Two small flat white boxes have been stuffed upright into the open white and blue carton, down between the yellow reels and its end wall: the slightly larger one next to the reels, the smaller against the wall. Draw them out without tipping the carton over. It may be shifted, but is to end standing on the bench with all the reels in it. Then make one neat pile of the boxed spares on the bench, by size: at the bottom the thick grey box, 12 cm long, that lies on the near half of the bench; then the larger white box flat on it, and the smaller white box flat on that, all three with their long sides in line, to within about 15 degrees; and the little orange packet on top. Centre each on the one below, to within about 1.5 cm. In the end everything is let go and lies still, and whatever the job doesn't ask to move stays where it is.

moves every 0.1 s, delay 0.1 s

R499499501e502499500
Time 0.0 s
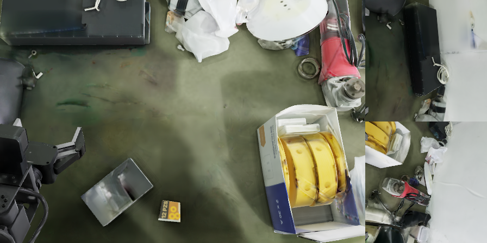C578 R610647264469558575592499538106e596665173 L443679288510556582599502487107e429675173

R498498504500497498500e506497502
R496496509500494495500e513493504
R493495514499491493500e520489506
R490494517498489492500e526484508
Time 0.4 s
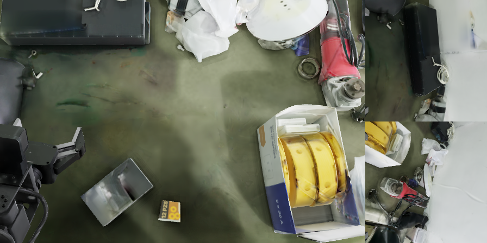C578 R608646267468559574590495544106e600663174 L443679288510556582599502487107e429675173

R486493520498486490500e530480510
R483493522498484488500e532476512
R479494523498483487500e534471515
R476496523497481487500e534466517
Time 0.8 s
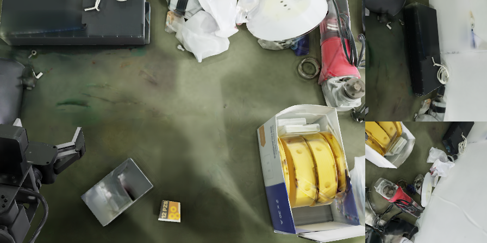C578 R602643275463566565577483561106e612654178 L443679288510556582599502487107e429675173

R472499522496480487500e534461520
R470501520496480486500e533456523
R468505517495479486500e530452526
R467509514494479487500e526448529
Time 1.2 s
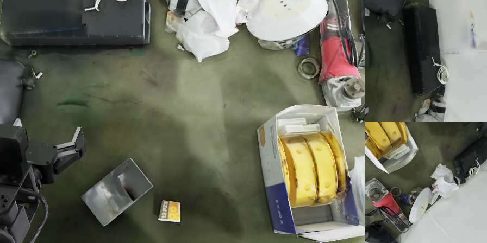C578 R590642284459576551553474581106e625638187 L443679288510556582599502487107e429675173

R467512511493480487500e521445531
R468515506492482488500e515443533
R470518503491483488500e509442534
R474521500491484489500e503442534
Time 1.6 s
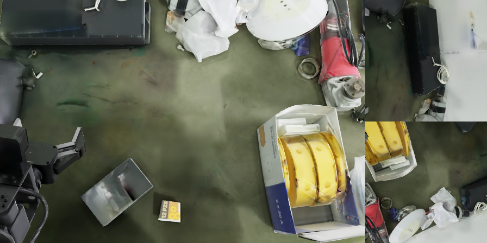C578 R576647288462587531523476594106e633615199 L443679288510556582599502487107e429675173

R478521497491486490500e497442533
R481523495490488490500e491445533
R485523494491490490500e486446533
R490520494492493490500e482450530
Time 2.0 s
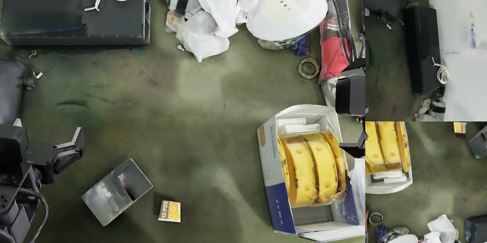C578 R566655287469594513502487599106e631593213 L443679288510556582599502487107e429675173

R494519494492495491500e478455528
R497518495493496492500e476459525
R500517496494497492500e475464522
R501514497496498493500e475469520
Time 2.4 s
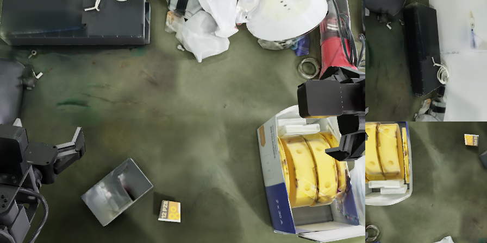C578 R563662285480598501493498600106e623575224 L443679288510556582599502487107e429675173

R502511498497499494500e477474517
R504509498497500494500e479480514
R503507500498500495500e482484512
R502505500499500497500e487489509
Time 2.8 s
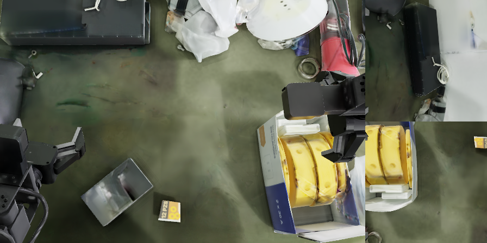C578 R563666284487599496492503600106e614565230 L443679288510556582599502487107e429675173

R502503500e492494505
R502501501e497498502
hold
hold
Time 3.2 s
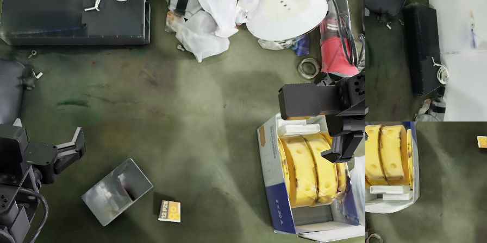C578 R564667284489599496492503600106e611563232 L443679288510556582599502487107e429675173

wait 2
R500504500500501499460
R500508500499501499460
R500513500499500500460
R499515501500500500460
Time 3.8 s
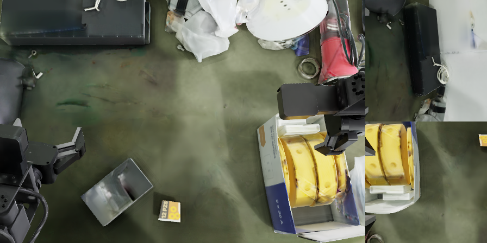C578 R564669284490599495493504600072e611563233 L443679288510556582599502487107e429675173

R499510499500500500460
R499510499500500500473
R500512500500500500489
R500511499
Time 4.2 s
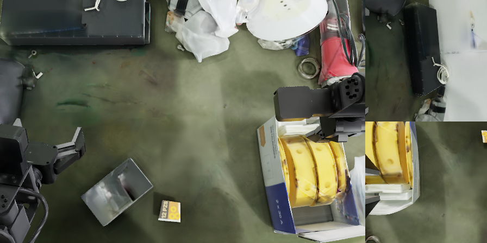C578 R564674284490599496493503600028e610565236 L443679288510556582599502487107e429675173

R499510500
R499510501
R499510500
R499509501
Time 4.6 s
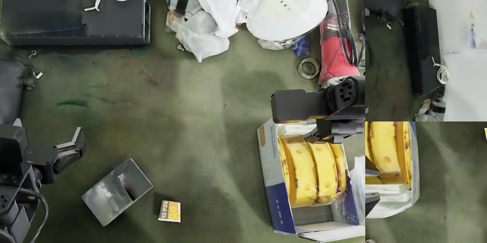C578 R564678284490599496493504600027e610567238 L443679288510556582599502487107e429675173

R499509502
R500508502
R499507501
R499505501
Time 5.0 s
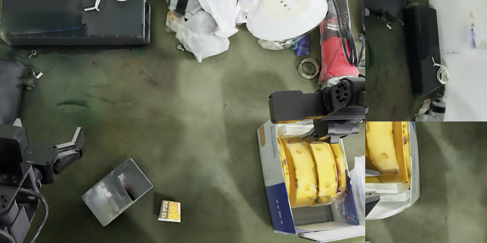C578 R564681285490599495493504600027e610568240 L443679288510556582599502487107e429675173

R499505501
R499505502
R499505501
R499505501
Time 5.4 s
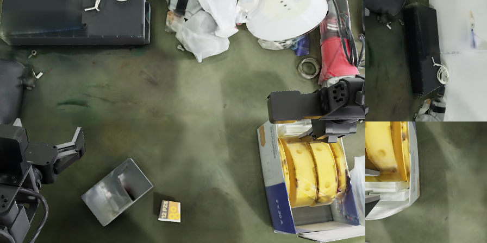C578 R564683285490599495493504600027e609569241 L443679288510556582599502487107e429675173

R500504501
R500504501
R499503501
R499503501
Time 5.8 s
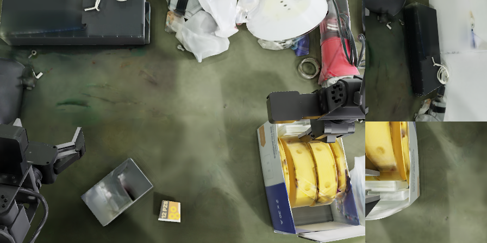C578 R564685285490599495493504600027e609570242 L443679288510556582599502487107e429675173

R499503501
R499503500
R499503500
R499502500
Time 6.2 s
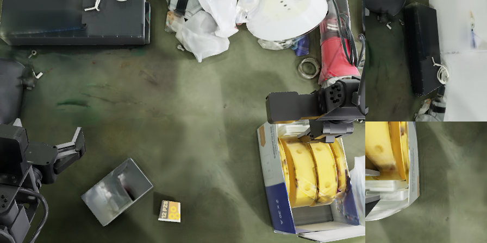C578 R564686285490599495493504600027e609571243 L443679288510556582599502487107e429675173

R499502500
R499503500
R500503500
R500503501
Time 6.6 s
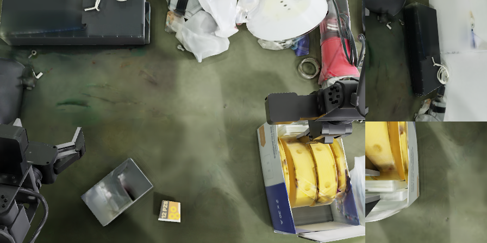C578 R564687285490599495493504600027e609571243 L443679288510556582599502487107e429675173

R500503500
R499503500
R499502499500501500473
R500501498499501500473
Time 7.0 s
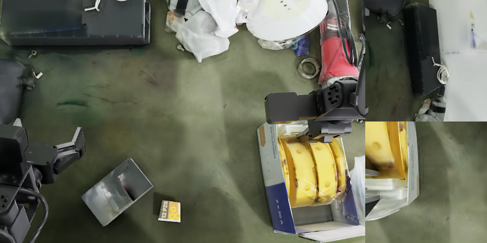C578 R564688286490599496493503600021e608572244 L443679288510556582599502487107e429675173

R500500499500500500484
R499500500500500500487
R499501500500500500487
R499500499500500500487
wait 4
R500498500 L504499499500502500500
R500495500 L508499499499504500500
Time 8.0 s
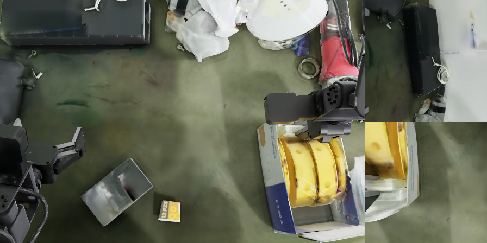C578 R563688286490599496494504600013e608572244 L444679288510556582599502487107e429675173

R500490501 L512498498499506501500
R501486501 L514496499500507501500e483497507
R501485502 L515496499499507500500e481496508
R501486502 L509497500499505501500
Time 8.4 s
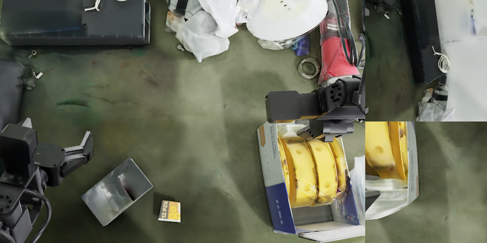C578 R563684285490599495493504600013e609570242 L449678287517557580598502478107e425674174

R501486501 L506497500500504501500
R501485501 L509498499500505501500
R501484502 L511497499500506501500
R501485502 L511497499500505500500
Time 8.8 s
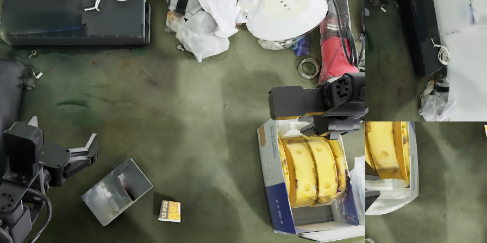C578 R563678286490599495493504600013e609567239 L452677287521558579596503472107e421674177

R501485502 L510497499499505500500e484495509
R501485501 L511497498499505500500e481494510
R501487501 L502498502500503502500
R501487501 L505498500500503501500
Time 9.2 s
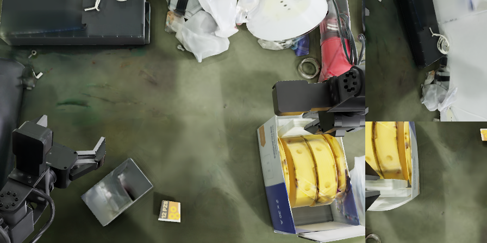C578 R563672286490599495493504600013e610564236 L457676286527559576594503465107e416672181

R501486501 L508499499499504500500
R501484502500499501490 L509498499499505500500e485494508
R501484502 L509498500500505501500e480492509
R501484503 L505499501500504501500
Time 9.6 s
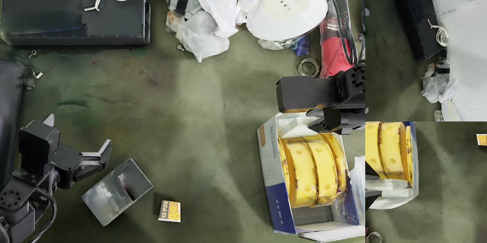C578 R563667286489599495492505600013e610562233 L460676286531560574591502460107e413671184

R501484503502500500490 L509499499499504500500
R501484503 L509498499499504500500
R501489501 L507498500500503500500e482490507
R501489502501498501490 L507498499500504500500e477487507
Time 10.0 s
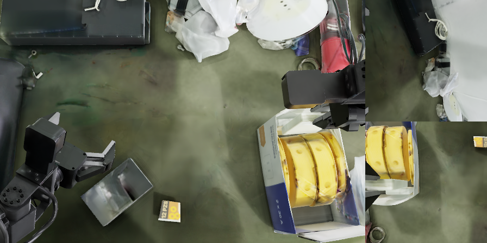C578 R563661286489599496492503600013e611560230 L463675285535560572589503455107e410670187

R501487501501497502490 L506501499499505502500
R500484502502497502490 L510499499499505501500
R500484502502496501490 L510498499499505500500e485490512
R500484502502496502490 L510498499500505500500e479486512
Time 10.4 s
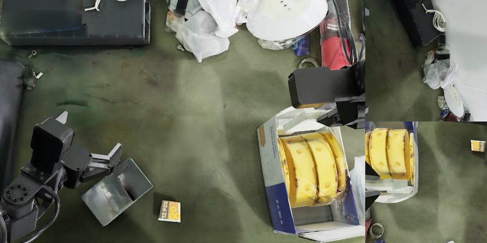C578 R563656287487599497488502599013e612560227 L467674285539561569586502449107e404667191

R500485501502497502490 L508500499499505502500
R501490501 L507500499499503501500
R499492501502496502490 L508497501500504500500e484487512
R498492501502493503490 L512497499499506500500e480482515
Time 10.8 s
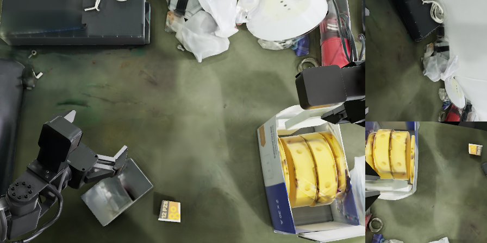C578 R563651287485599498483499599013e614560223 L470674284543562566583503444107e400664195

R498491500503492504490 L512499498499507502500
R498491501504492504490 L514498499499507501500
R499494501502495503490 L510499499499505500495e490489514
R498497500502495503490 L510497500500505500495e488486514
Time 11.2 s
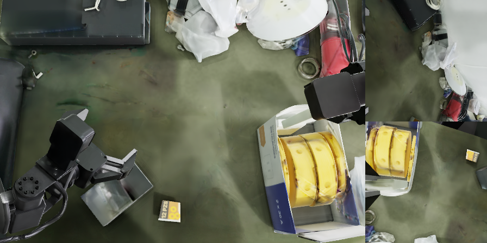C578 R561648287480598500472494596013e618563220 L475673283548563561577502437107e395660201

R498499500503493503490 L511499498499507502500
R497499499503493504490 L515497498499508501500
R496499499503493504490 L515497499499507501500
R498500500502495503490 L511498499499505500500e494490514
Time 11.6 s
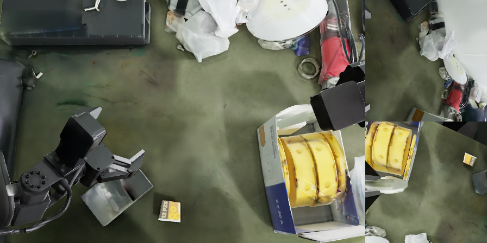C578 R560647286475597502463489592013e620566219 L480672282553565555571502430102e393656208

R498500500502494503490 L511497499500505500500e492487513
R497500500503493503490 L511499498499506501500
R497500500503493504490 L515497497499508500500
R497500499503492504490 L515497499499508500500
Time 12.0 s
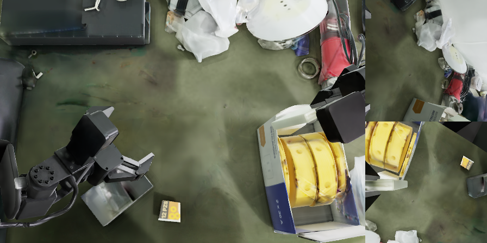C578 R558647286470595503455484588013e623569218 L485671281557565550565501424102e392653213

R499500500502495503490 L510498500500505501500e498491515
R498500500501495503490 L510497500500504501500e497489515
R497500500502493503490 L511498498499506501500
R497500501503493504490 L514497499499507501500
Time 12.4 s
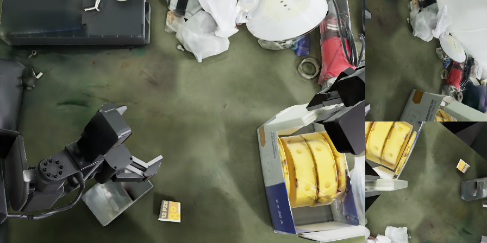C578 R556647285465594502447479582013e624572217 L490670281561566544558501419102e393651220

R497500501503493504490 L515497499499507501500
R498500501502495503490 L511497499499505500500e499491513
R497500501503495503490 L511497499499505500500e497488513
R496500500504493503490 L511499498499507501500
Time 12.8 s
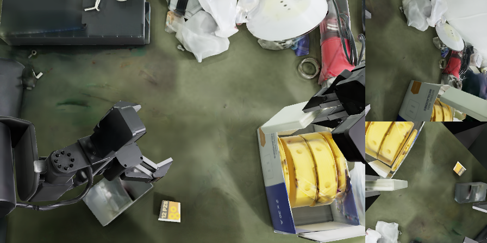C578 R555647285461592502441473576013e626575217 L495669280564567538551500414102e395650226

R496501500503492504490 L514498498499508501500
R496501500503492504490 L515497498499507501500
R498501501502496503490 L511497499500505500500
R497501500502496503490 L511497499500505500500e499489512
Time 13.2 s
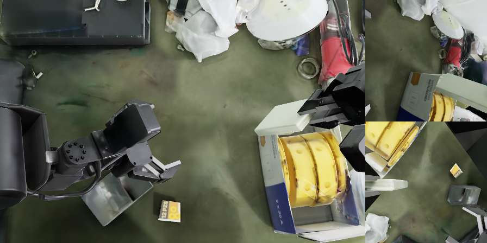C578 R553647284456590501435467568013e626578218 L500668279566568531543499410102e397648232

R495502500503493503490 L512498498499506500500e500486515
R494504499503492504490 L513498499499507501500
R494505499503492504490 L514498499499507501500
R496503500502495502490 L511497499499505500500
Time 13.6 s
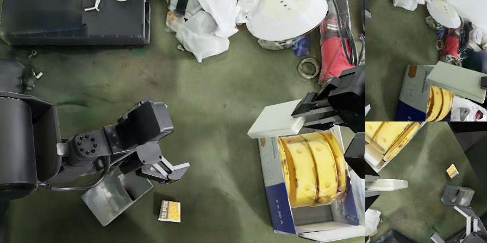C578 R550648284451587500430460560013e626579220 L505667278569569524534498406102e399644237

R495504500502495502490 L510499499500505501495e503490511
R493505499503492504490 L512500499500506501495e504489514
R492507498503491504490 L514500499499507501500
R493506498503492503490 L514500499499506500500
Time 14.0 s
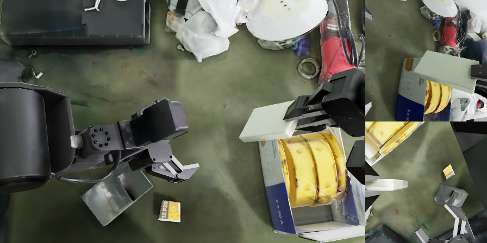C578 R547650283446584498427454551013e626580223 L510667277570569517527497404098e401642242

R492506498503492504490 L514502500499506500500
R491507498503491505490 L514504500499506501500
R491508498503490504490 L515504500499506501500e509493512
R494506499503493503490 L511503499500504500500e505492509
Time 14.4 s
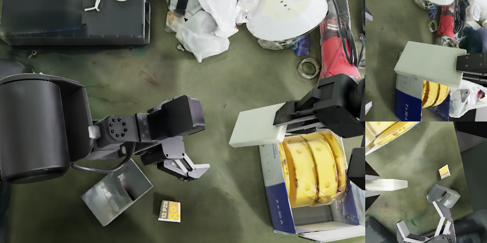C578 R543652281441581495424447538013e624581227 L516668277571570510518496402098e405641246

R493506498503492504490 L510505500500504500500
R491506497504490505490 L510507500499504501500
R490508498504490504490 L511506500499504501500
R493505499502494503490 L508503500
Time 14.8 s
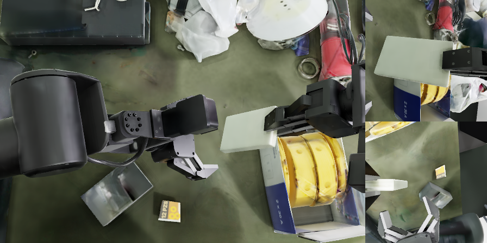C578 R540655280437577491423441525013e622581232 L520670277571570506513495401098e408639249

R494504499502494502490 L505502500
R493505499503493503490 L504502500500501500500
R492505499502493503490 L504502501
R494505499502494503490 L504501500500502500500
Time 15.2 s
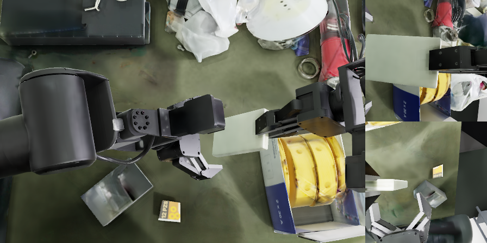C578 R536656279435575487424437515013e620582236 L522671277571571504511495401098e409639250

R494504500502495502490 L503501500
R496502500501497501490 L502501500
R496501500501497501490
R496502500502497502490
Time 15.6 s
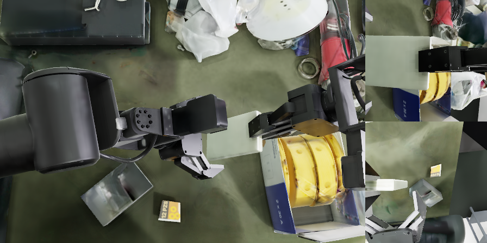C578 R534658279434573485425434509013e618583239 L522671277571571503509495401098e410639251

R496502500502497502490
R496502500501497501490
R496502501501497501490
R497502501
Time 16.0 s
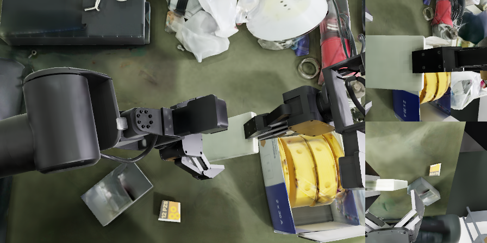C578 R532658278432572483427432505013e617584240 L523671277571571503509495401098e410639251

R498501500501498501490
R498501500
R498501501501498501490
R498501501
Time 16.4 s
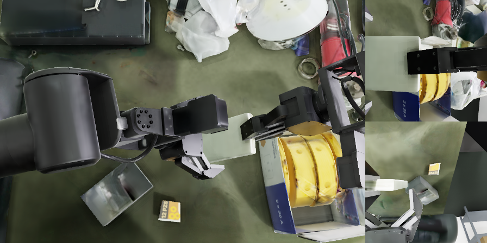C578 R531659278432571482428431502013e616584241 L523671277571571503509495401098e410639251

R498501501
hold
R498501501501499500490
R498501500501498501490
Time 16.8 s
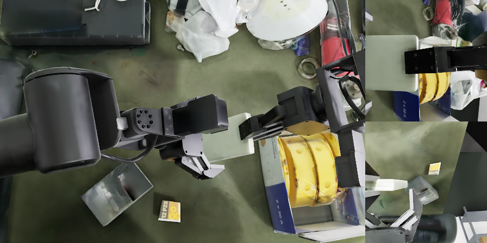C578 R530659278432571481428431501013e616585242 L523671277571571503509495401098e410639251

R497501500
R498501501
R498500502501499500490
R498500501
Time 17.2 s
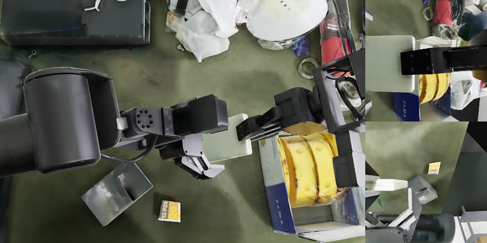C578 R529659278431570481429430499013e615585243 L523671277571571503509495401098e410639251

R498501501501498501490
R498501501
hold
hold
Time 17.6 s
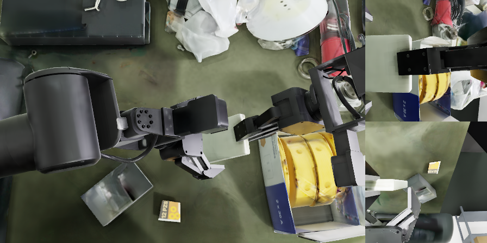C578 R528659278431570480429429497013e615585244 L523671277571571503509495401098e410639251

hold
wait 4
L500500500500500500460
L500500500500500500460
L500500500500500500460
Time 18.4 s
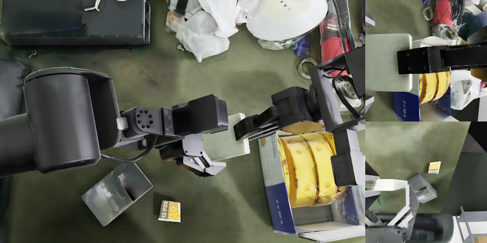C578 R528659278431570480429429497013e615585244 L523671277571571503509495401079e410639251

L500500501500500500460
L500500501500500500460
L500500500500500500460
hold
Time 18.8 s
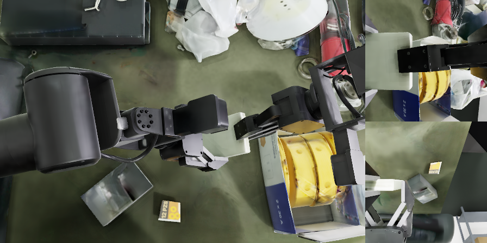C578 R529660278431570480429429497013e615585244 L523671277571571503509495401070e410639251

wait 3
R500500499500500500540
R500500499500500500540
R501501500500500500540
R501501502500500499534
R501501502500501499521
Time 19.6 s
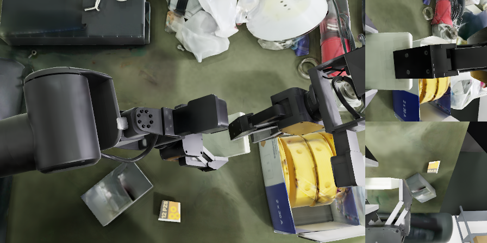C578 R528659278431569479430429497057e615585244 L523671277571571503509495401070e410639251

R501500501500500500511
hold
hold
hold
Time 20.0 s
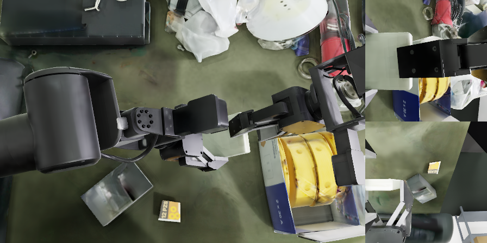C578 R529659278431570480429429497073e615585244 L523671277571571503509495401070e410639251

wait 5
L500501499e500499500
L499504496499499501490e499496501
L497509491498499503490e497493502
L494514488498498505490e495489503
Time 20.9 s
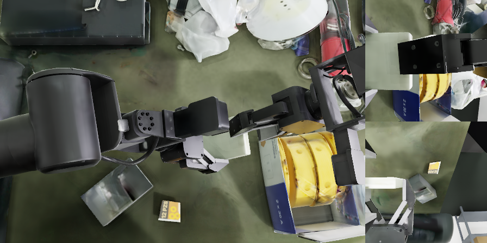C578 R529659278431570480429429497073e614585244 L523672275570571503510494401070e410638251

L491518485498497506490e493486503
L486522483497495508490e492484503
L480525483495493510490e491482503
L473527483495492512490e490481502
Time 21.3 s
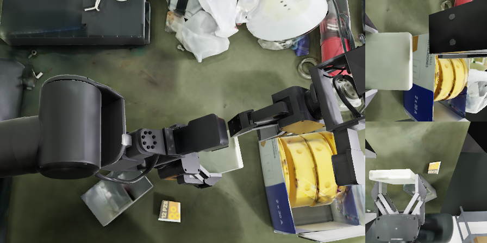C578 R529659278431570479429429497073e614585244 L519680269563578503517491402070e407633252

L466528484495490514490e489480501
L461528484494488515490e488479500
L455526485494487517490e488479499
L450523486494486518490e488480498
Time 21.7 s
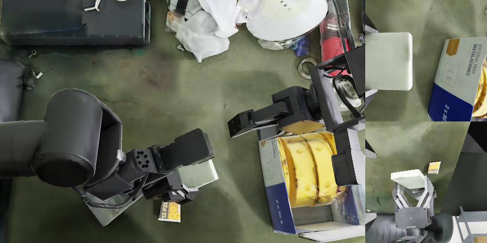C578 R529659278431570479429429497073e614585244 L505691262546589505535488407070e404626253

L449520487495486518490e488481497
L448517488495487519490e489482496
L450512488495488518490e491484496
L455508490496489516490e491487495
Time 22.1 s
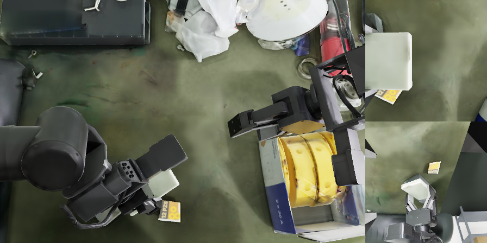C578 R529659278431570479429429497073e614585244 L485698256520598504555492417070e400619252

L461505491497491514490e492489495
L471503493497494510490e494492497
L483501496498496506490e496494498
L492500499500498503490e498497499
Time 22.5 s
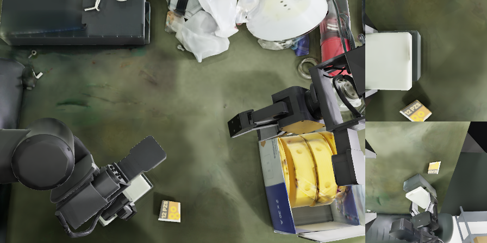C578 R529659278431570479429429497073e614585244 L471700253503600501564499423070e397615250

L497500501
hold
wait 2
R509506502502500496500e503500497
R532518508506500486500e507500491
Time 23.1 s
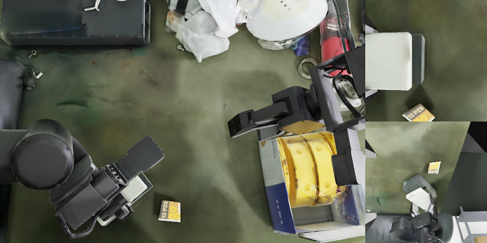C578 R529660278432570480429430497073e615585243 L470700253501600501565500424070e397614250

R558529515511501477500e513501485
R573530519513501473500e515502482
R571523518511502474500e513503483
R548512512507502483500e509502489
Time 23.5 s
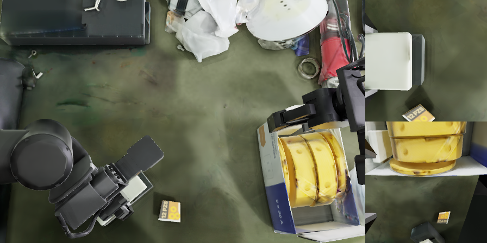C578 R553671284460591492410459489073e619586239 L470700253501600501565500424070e397614250

R520503505503501493500e504501495
R505500501
hold
hold
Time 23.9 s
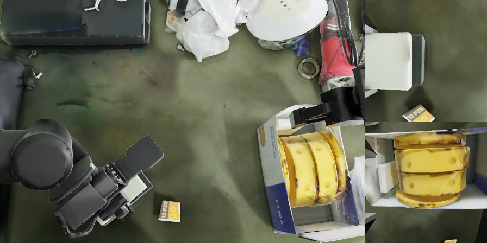C578 R562673286470595496406469488073e621586236 L470700253501600501565500424070e397614250

hold
R500506500 L500503500
R499512499 L500505501
R498512498 L501505500
R498512498 L501505500
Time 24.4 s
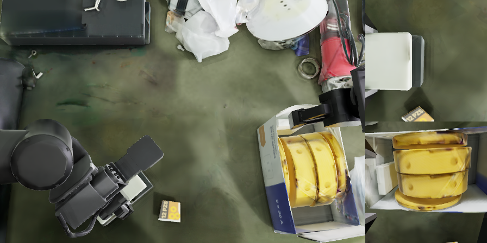C578 R562676286470595497405469488073e621587237 L470701254501600502565501424070e397615250

R498514500 L501507500
R498516499 L501508500
R498514499 L501507500
R498513499 L501506500499501499490
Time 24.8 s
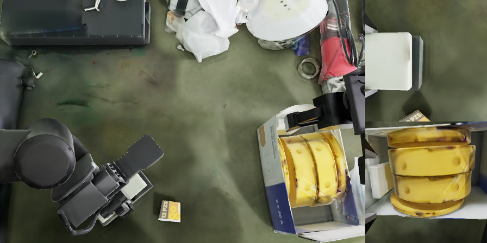C578 R561681286470595497405469488073e620589238 L470703254501600502565501424070e397616250

R498514500 L501506499
R498515500 L501506499
R497514502 L501505499
R495514503 L501504499
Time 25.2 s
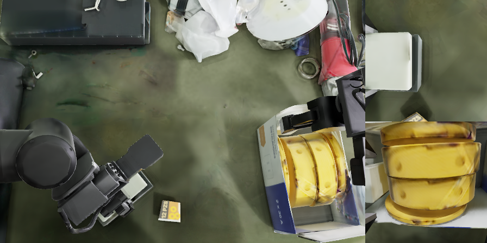C578 R561686286469595496406469488073e619591240 L470705254501600502565500424070e397617250

R496508502 L501503498
R497509502 L501502498499500500538
R496511504 L501501499499500500538
R497515502 L501501499500500500534
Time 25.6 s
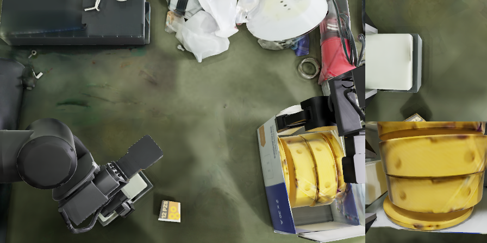C578 R559690287469595496406469488073e618592242 L470706254501600502565500424082e397617250

R499515500 L501501499500500500515
R500510500
R500508500
R500508501
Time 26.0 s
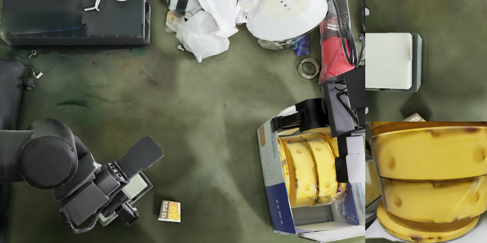C578 R558695287470595496406469488073e616594244 L470706254501600501565500424107e398617250

R503502500501500494495
R506494501501500488495
R505489501502499487490
R506489502502499486492
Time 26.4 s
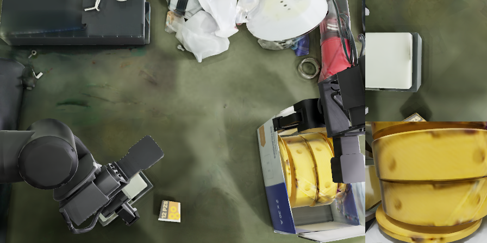C578 R560695288480598497403480488068e615592245 L470706254501600501565500424107e398617250

R503493500501500492460
R500498500501500498460
R501501499500500500460
R500500500500500500460
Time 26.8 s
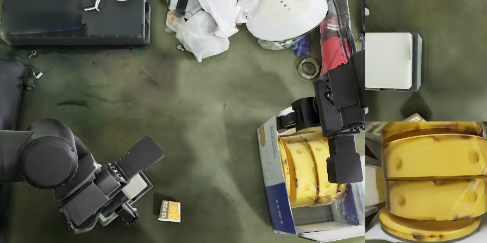C578 R561693288489599499401489488057e614590246 L470706254501600501565500424107e398617250

R500500500500500500460
L500494500
R501499500 L500488500
L500489501
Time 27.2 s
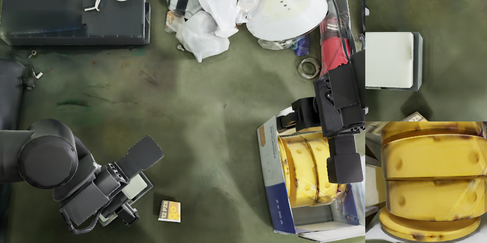C578 R561693288489599499401489488057e614590246 L470705254501600501565500424107e398617250

R500498500 L501488503
R500497500 L501486503501500499500
R500496500 L502484504502501498500
R501496500 L502483504502500498500
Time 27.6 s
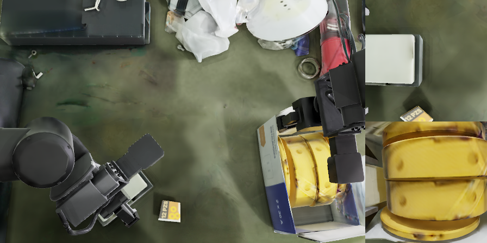C578 R561692288490599499401490488057e614589246 L470701254502600501565500424107e397615250

R500497499 L501489503
R501492500 L502492505503500497500
R501487500 L504492505504500496500
R501485501 L506490505504500496500
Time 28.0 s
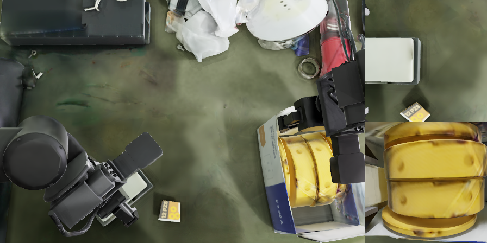C578 R562690288490599499401490488057e614588245 L471697255505600504564500424107e395613249

R501485501 L506490505504500495500
R501490500 L504493505503500497500
R501490501 L503494504502500498500
R501487500 L504493504503500497500
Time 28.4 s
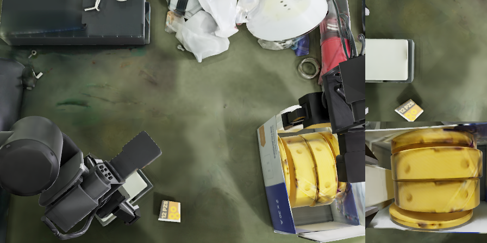C578 R562685288490599499401489488057e615586244 L473694256509599508565500424107e393612247

R502484501 L505493505503500496500
R502485501 L504493504503500496500
R502485501 L504493504503500496500
R501485501 L504494503503500497500
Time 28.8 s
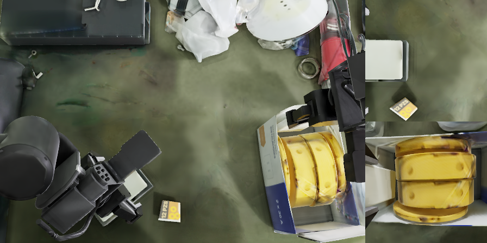C578 R563679288490599499401489488057e616584242 L474692258514598512564500423107e392612246

R502485501 L503494504503500497500
R502485501 L503495503503500497500
R502485502 L503495503502500497500
R502485502 L504495502502500497500
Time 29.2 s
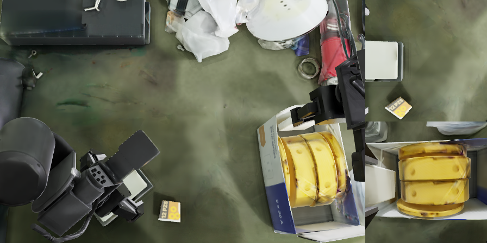C578 R563673288489599498401489488057e616582240 L476690259517597515564500423107e391612244

R502485502 L503494504503500497500
R502484501 L503494503502500497500
R502484501 L503494503502500497500
R502489502 L503496503502500498500
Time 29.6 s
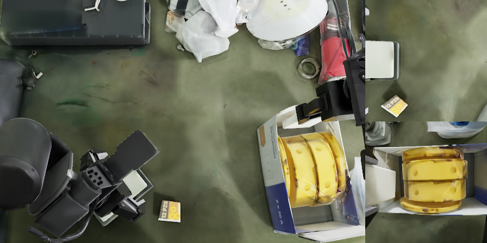C578 R564667288490599498401489488057e616580239 L477688260521596518564500423107e390612243

R500490502499501500490 L503496503502500498500
R499487501 L503495503502500497500
R498485501499501500490 L503494503503500496500
R498485501498502501490 L503494503503500497500
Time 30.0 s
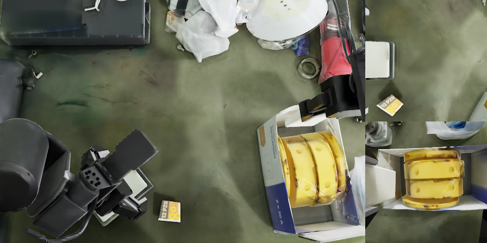C578 R563662288489599497401489489057e616578239 L478687261524595520564500423107e389612242

R498485501 L504494502502500497500
R499485502498502500490 L504494504503500497500
R499489501 L503496503502500497500
R497491502498502501490 L502497501
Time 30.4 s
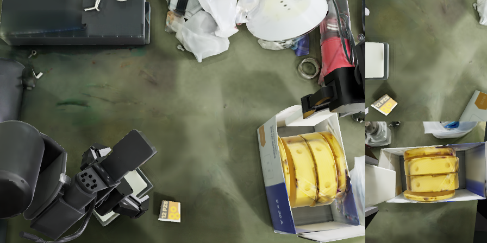C578 R562657288488599494401488492057e614575239 L480685262528593524564500423107e387612241

R494490500497502501490 L501497501501499499500
R495490501497503501490 L501497502
R495492501497503501490 L501497501501500499500
R496493501497502500490 L501497501
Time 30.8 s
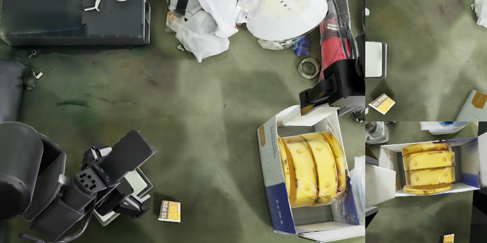C578 R560653288486599490401485496057e612573240 L480685263529593524565500424107e387612240

R496493500497501500490 L501497501501500498500
R497493501498502501490 L501497502
R497494501498502501490 L500498501
R497495501 L501498501
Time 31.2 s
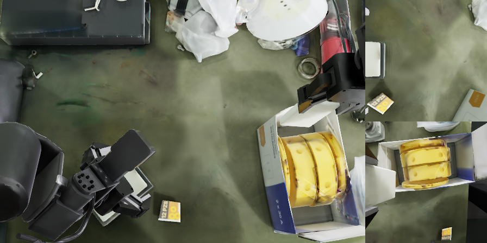C578 R558650288484598487401484499057e610571241 L481684263530592525565500424107e387612240

R497496501498501500490 L501498501501500499500
R498496500 L501498501
R499497500499501500490
R498497500
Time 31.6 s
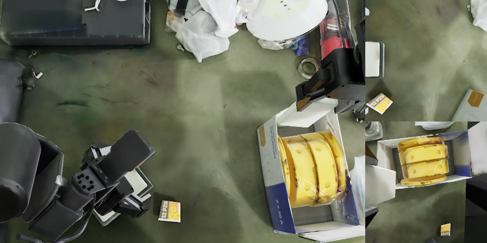C578 R557649288484597484401484501057e609570242 L481684263531592526565500424107e386612239

R498497501499501500490
R498496501
R499497501499501500490
R499497501
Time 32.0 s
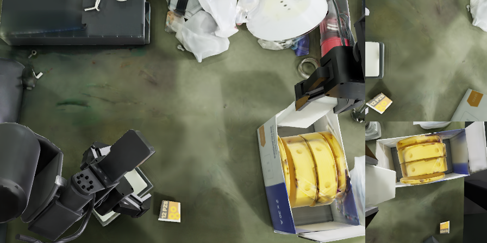C578 R556648288483597483401483503057e608570242 L481684263531592526565500424107e386612239

R499498500499501500490
R499498500
R499498501499501500490
R499497501
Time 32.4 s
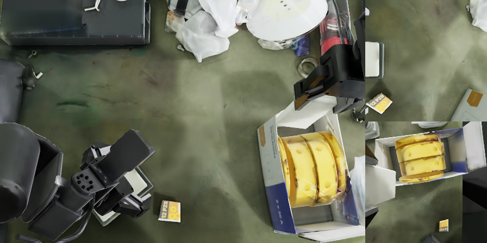C578 R556647288483597482401483504057e608569242 L481684263531591526565500424107e386612239

R499497500
R499497500499500501490
R498498500
R499499501499501500490
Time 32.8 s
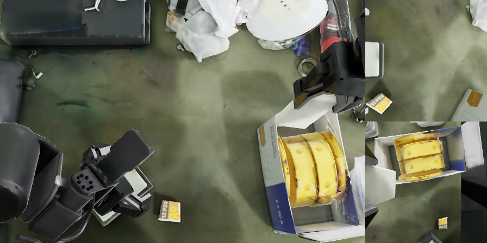C578 R555646288482596481402483505057e607569243 L481684263531591526565500424107e386612239

R498498500
hold
hold
hold
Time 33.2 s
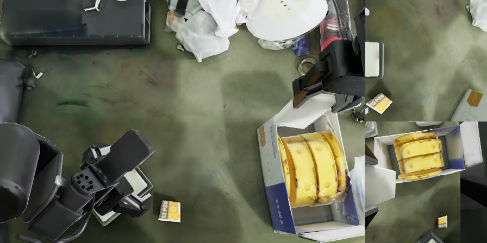C578 R555645288482596480402483506057e606569243 L481684263531591526565500424107e386612239

hold
R494503500498502502490e499502503
R477510498494505505490e495508511
R455519496488509509490e490517520
R435527491482513512490e485527529
R424535487477517513490e482536533
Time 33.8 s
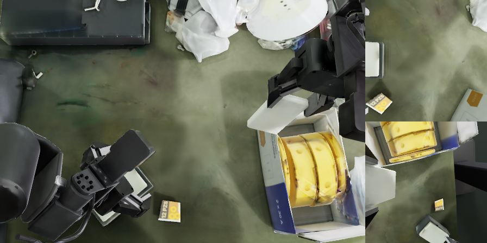C578 R541650287470591472405474519057e604573249 L481684263531591526565500424107e386612239

R419538480472519513490e480545533
R420539475468519511490e478552530
R425539471466519508490e478555525
R434536469466518505490e480554518
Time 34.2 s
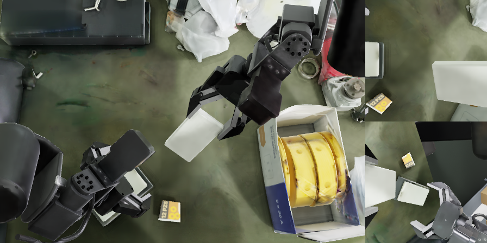C578 R509663280445568452421475556057e596590260 L481684263531591526565500424107e386612239

R446530469470515503490e483549511
R460522473476511502490e487539506
R476513482485506501490e492525503
R490505492494502501490e496511501
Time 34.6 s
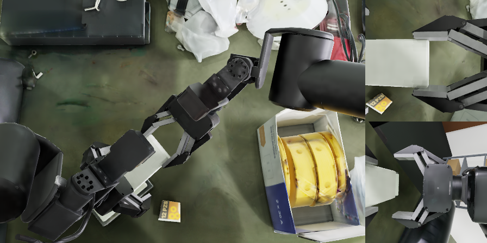C578 R489674270432545442435498576057e590607265 L481684263531591526565500424107e386612239

R497500499
hold
hold
hold
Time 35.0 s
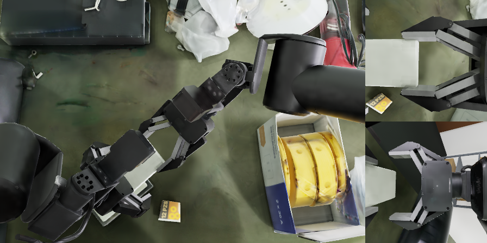C578 R488675269431543442436500576057e589609265 L481684263531591526565500424107e386612239

hold
L500500500500500500460
L500500500500500500460
L500500500500500500460
L500500500500500500460
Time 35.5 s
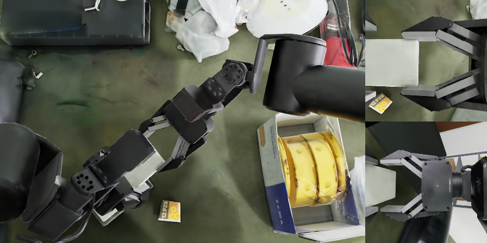C578 R488675269431543442436500577057e589609265 L481684263531591526565500424073e386612239

L500500500500500500460
L499500501500500500460
L499500501500500500460
L499500501500500500460
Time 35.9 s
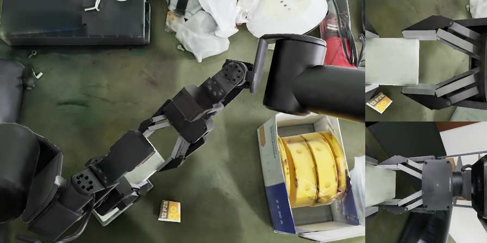C578 R488675269431543442436500577057e589609265 L481683263531591526564499423058e386612239

hold
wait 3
R500500499500500500527
R500500499500500500527
R500500500500500500524
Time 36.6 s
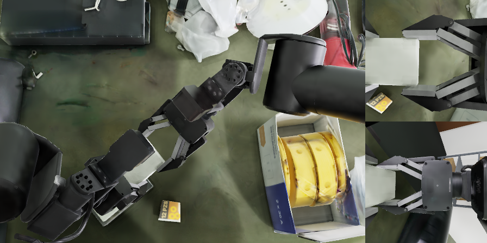C578 R488675269431543442436500577068e589609265 L481684263531591526564499424058e386612239

R500500501500500500507
hold
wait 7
R508496505501499498500e501492500
R530485518503495496500e504476499
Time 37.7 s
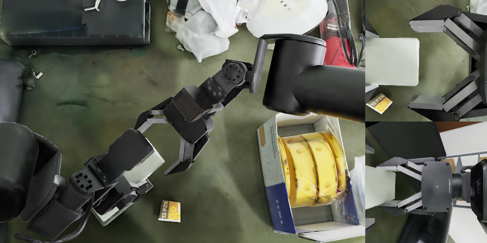C578 R488675269431543441435500576083e589608265 L481683263531591526564499424058e386612239

R555470534507492493500e508458496
R569460545510493492500e510448492
R566456541510494492500e509451489
R548468527507496494500e507466491
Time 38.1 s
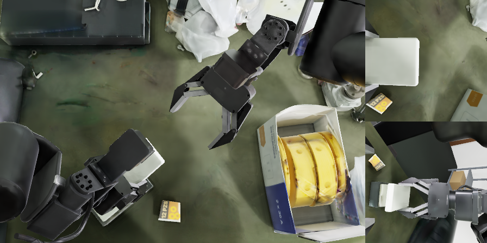C578 R509662280442553438427500568083e591594264 L481683263531591526564499424058e386612239

R521485512504499497500e503485495
R506498503
hold
hold
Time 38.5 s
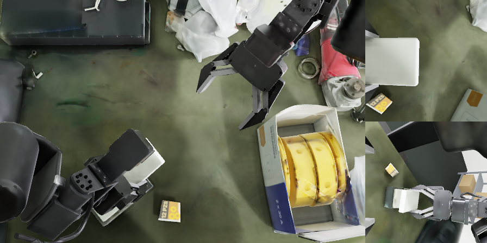C578 R518656286445558440426500567083e593587262 L481683263531591526564499424058e387612239

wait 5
L498505496498500503490e503499504
L490517487492500508490e509496513
L479529477485500515490e516492521
L469531475483500520490e520488524
L467525479485500520490e520487522
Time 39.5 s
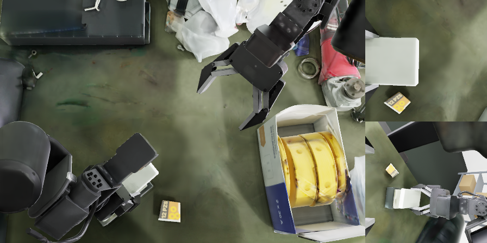C578 R518656286446558440426500567083e593587262 L475691256517598512565498424058e390610244

L474516488491499514490e514490515
L488507497496500507490e506495506
L496501500
hold
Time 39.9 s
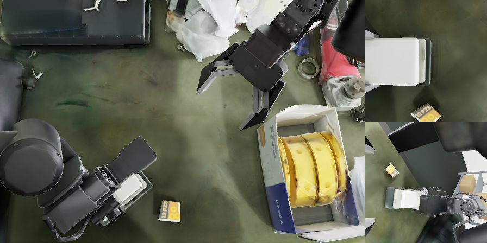C578 R518656285446558440426500567083e593587262 L467696252501600501565500424058e395606250

hold
hold
L500507500
L500513500
L500514499
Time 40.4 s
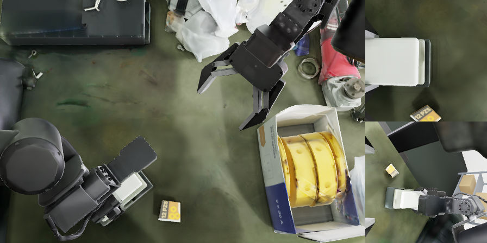C578 R518656285446558440426500567083e593587262 L467698252500600501565501424058e396607250

L500511498
L500508499
L500505499
L500503499500499500514
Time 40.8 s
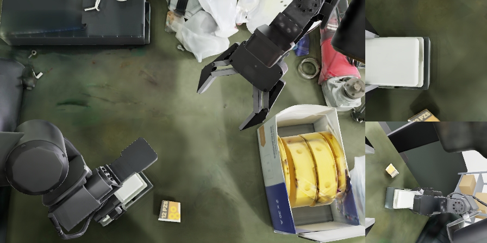C578 R518656285446558440426500567083e593587262 L467701252500600501565500424058e396609250

L500502499500499499514
L500501498500500500513
L500501498
hold
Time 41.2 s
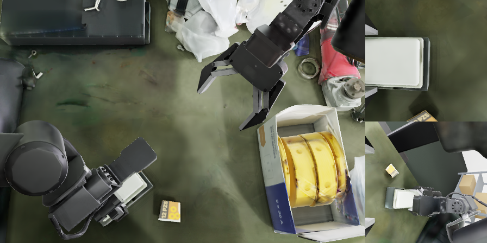C578 R518656285446558440426500567083e593587262 L467702252501600501565501424071e396610250

hold
hold
L500491500
L500482500
L500469502
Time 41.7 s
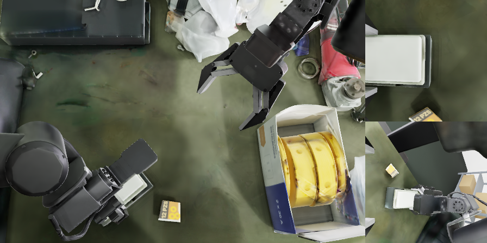C578 R518656285446558440426500567083e593587262 L467700251500600500565500424071e396609250

L500460503
L500473505
L500490506
L499498502
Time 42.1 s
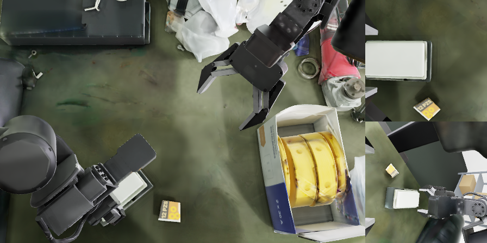C578 R518656285446558440426500567083e593587262 L467689252501600501565500424071e395603249

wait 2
L501500501500503500500e503501503
L507504499501511503500e514504513
L516509498503521505500e531510526
L526512495504530505500e544516533
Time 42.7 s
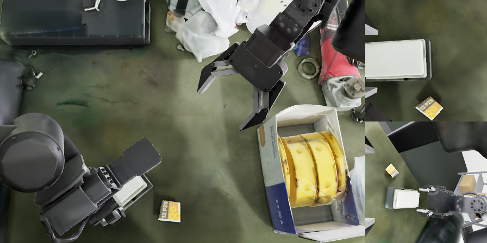C578 R518656285446558440426500567083e593587262 L469690252498600502556503417071e399604253

L536513494505534505500e555522534
L546512491506536503500e562526530
L553509488506535500500e563528523
L553505486505530497500e557526515
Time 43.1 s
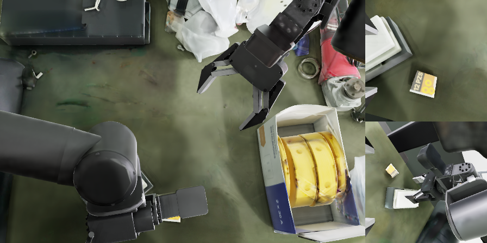C578 R518656285446558440426500567083e593587262 L483695249495599513510514401071e420612264

L546503486504523496500e546521508
L530501490503514497500e530513503
L513500495501506499500e513506501
L504500499
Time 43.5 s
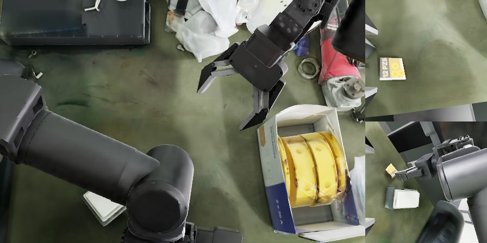C578 R518656285446558440426500567083e593587262 L498696245503598519483519403071e436619268

hold
hold
hold
L501506499
L501513499
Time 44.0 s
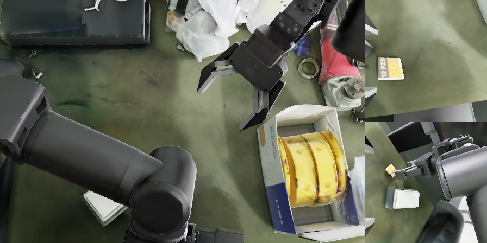C578 R518656285446558440426500567083e593587262 L499696245503598519483519403071e437620268

L500524498500500500494
L499532497499500501494e502516496
L498531496498500501494e502512497
L499526498
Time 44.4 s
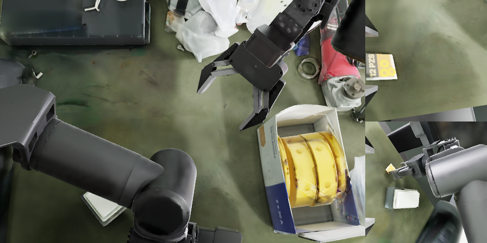C578 R518656285446558440426500567083e593587262 L499706245504598519482519403066e437626266

L498520497
L498516497
L498510499e503497501
L498507499e503493503
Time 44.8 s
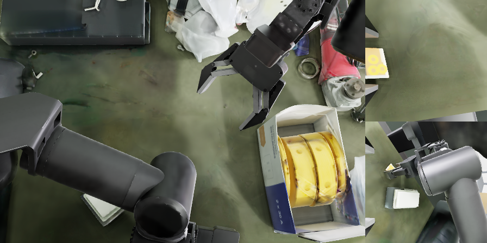C578 R518656285446558440426500567083e593587262 L499713244504598518483519403064e438630265

L499503501501501500494
L499501500501501500494
L499500499500500500488
L499500499500500500488
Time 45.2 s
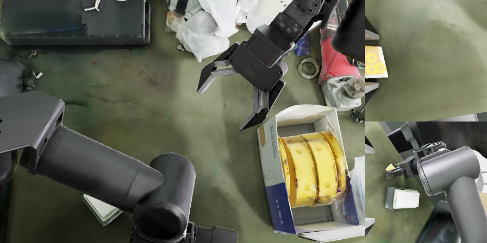C578 R518656285446558440426500567083e593587262 L499714244504598519482519403058e438628266

L499500500500500500488
L499500500500500500488
L499500501500500501488
L499500500500500501488
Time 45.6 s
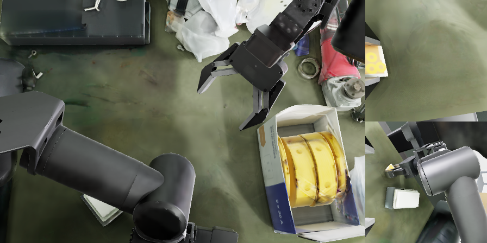C578 R518656285446558440426500567083e593587262 L499714244504598519482519403044e438628266

L500501500500500500488
L500501500500500500494
L500500500500500500494
L500495500500499500494
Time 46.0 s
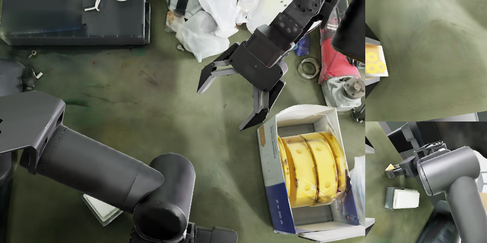C578 R518656285446558440426500567083e593587262 L499714244503598519482519404043e438628266

L500491500500499500504
L500475501500496500500
L500461501500493499500
L495456507502489499500
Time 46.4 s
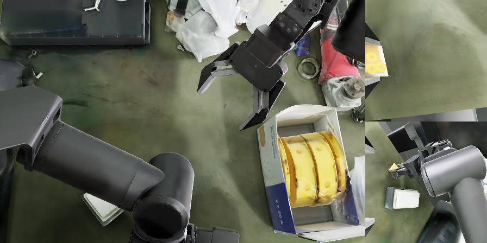C578 R518656285446558440426500567083e593587262 L498708243502598518487518402043e437623267

L488457509502486499500
L481466511501483499500
L476474513501481499500
L472483513501480500500
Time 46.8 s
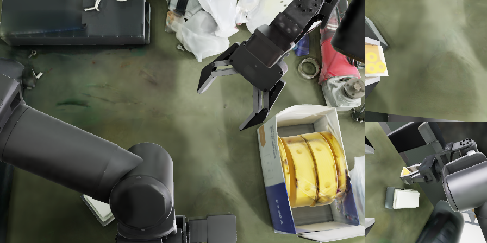C578 R518656285446558440426500567083e593587262 L492693246499598518509518402043e429611267

L471490512501480500500e465479489
L470497511500481500500e466482487
L472499510501483500500
L480500506500487500500
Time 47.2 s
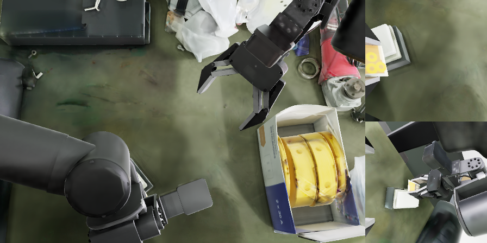C578 R518656285446558440426500567083e593587262 L481689251494598519536520409043e416605263

L484500504500490500500
L486500505500492500500e487489492
L488500503500493500500e489488493
L490499504501494500500
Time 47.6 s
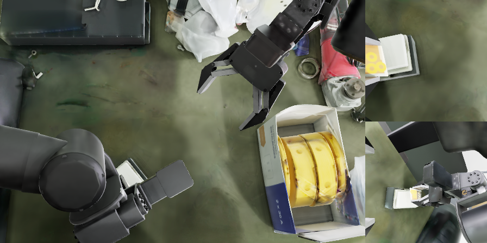C578 R518656285446558440426500567083e593587262 L475690253492598517548519415043e409603260

L491500502500495500500
L494500502500496500500
L494499502500496500500
L494499502500496500500e496490497
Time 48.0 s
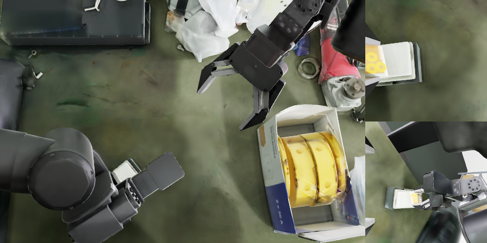C578 R518656285446558440426500567083e593587262 L472690255491598517554519418043e406602258

L493500502500496500500e496489497
L494500502
L497500500
hold
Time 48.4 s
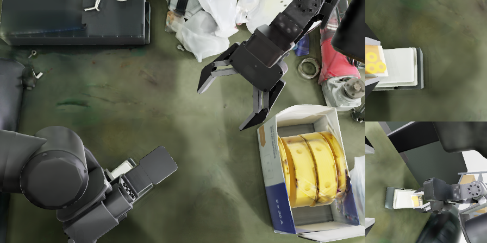C578 R518656285446558440426500567083e593587262 L470690256490598517558520421043e404600257

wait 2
L501506499500499500490
L501513498
L501515498
L500512499
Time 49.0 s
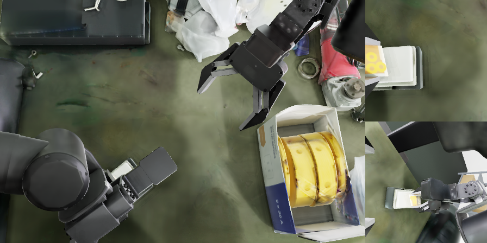C578 R518656285446558440426500567083e593587262 L470693255490598517558520421043e404601257

L501508499
L501505499
L501503500500499500518
L500502500500499500518
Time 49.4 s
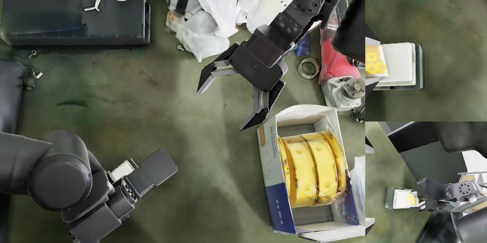C578 R518656285446558440426500567083e593587262 L470695255490598517559520421044e405603257

L500501500500500500515e502496501
Le502496501
hold
hold
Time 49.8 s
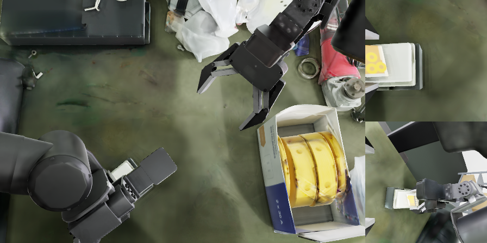C578 R518656285446558440426500567083e593587262 L470696255490598517559520422060e405602257

hold
L501491500
L500482500
L498467505503501496508
L495456508506501493508
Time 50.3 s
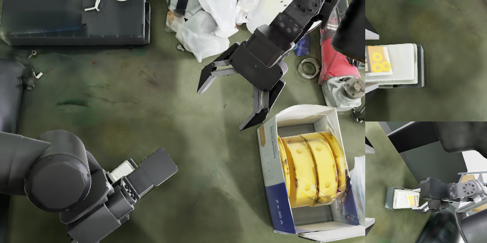C578 R518656285446558440426500567083e593587262 L470691255490598517559519421061e404599256

L495455509507501492513
L496460509506502492509
L497477506504501495506
L499491503
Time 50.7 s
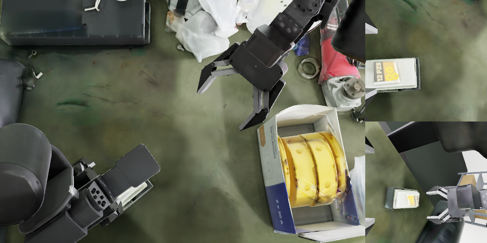C578 R518656285446558440426500567083e593587262 L468676257501597524559519421074e394592247

hold
hold
hold
hold
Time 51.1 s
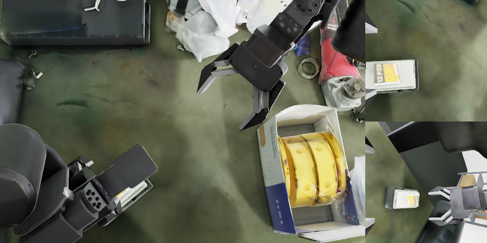C578 R518656285446558440426500567083e593587262 L468675257501597525559519421075e393592246

hold
hold
hold
hold
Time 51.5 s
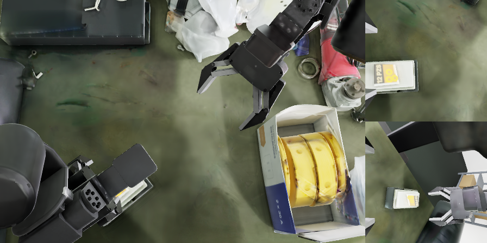C578 R518656285446558440426500567083e593587262 L468674258501597525559519422075e393592246

hold
hold
hold
hold
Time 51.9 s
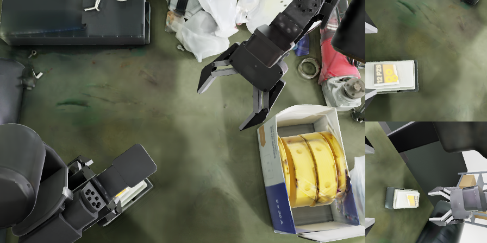C578 R518656285446558440426500567083e593587262 L468674258501597525559519422075e393592246

hold
hold
hold
hold
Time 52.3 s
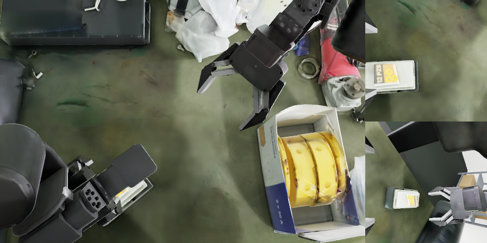C578 R518656285446558440426500567083e593587262 L468674258501597525559519422075e393592246

done
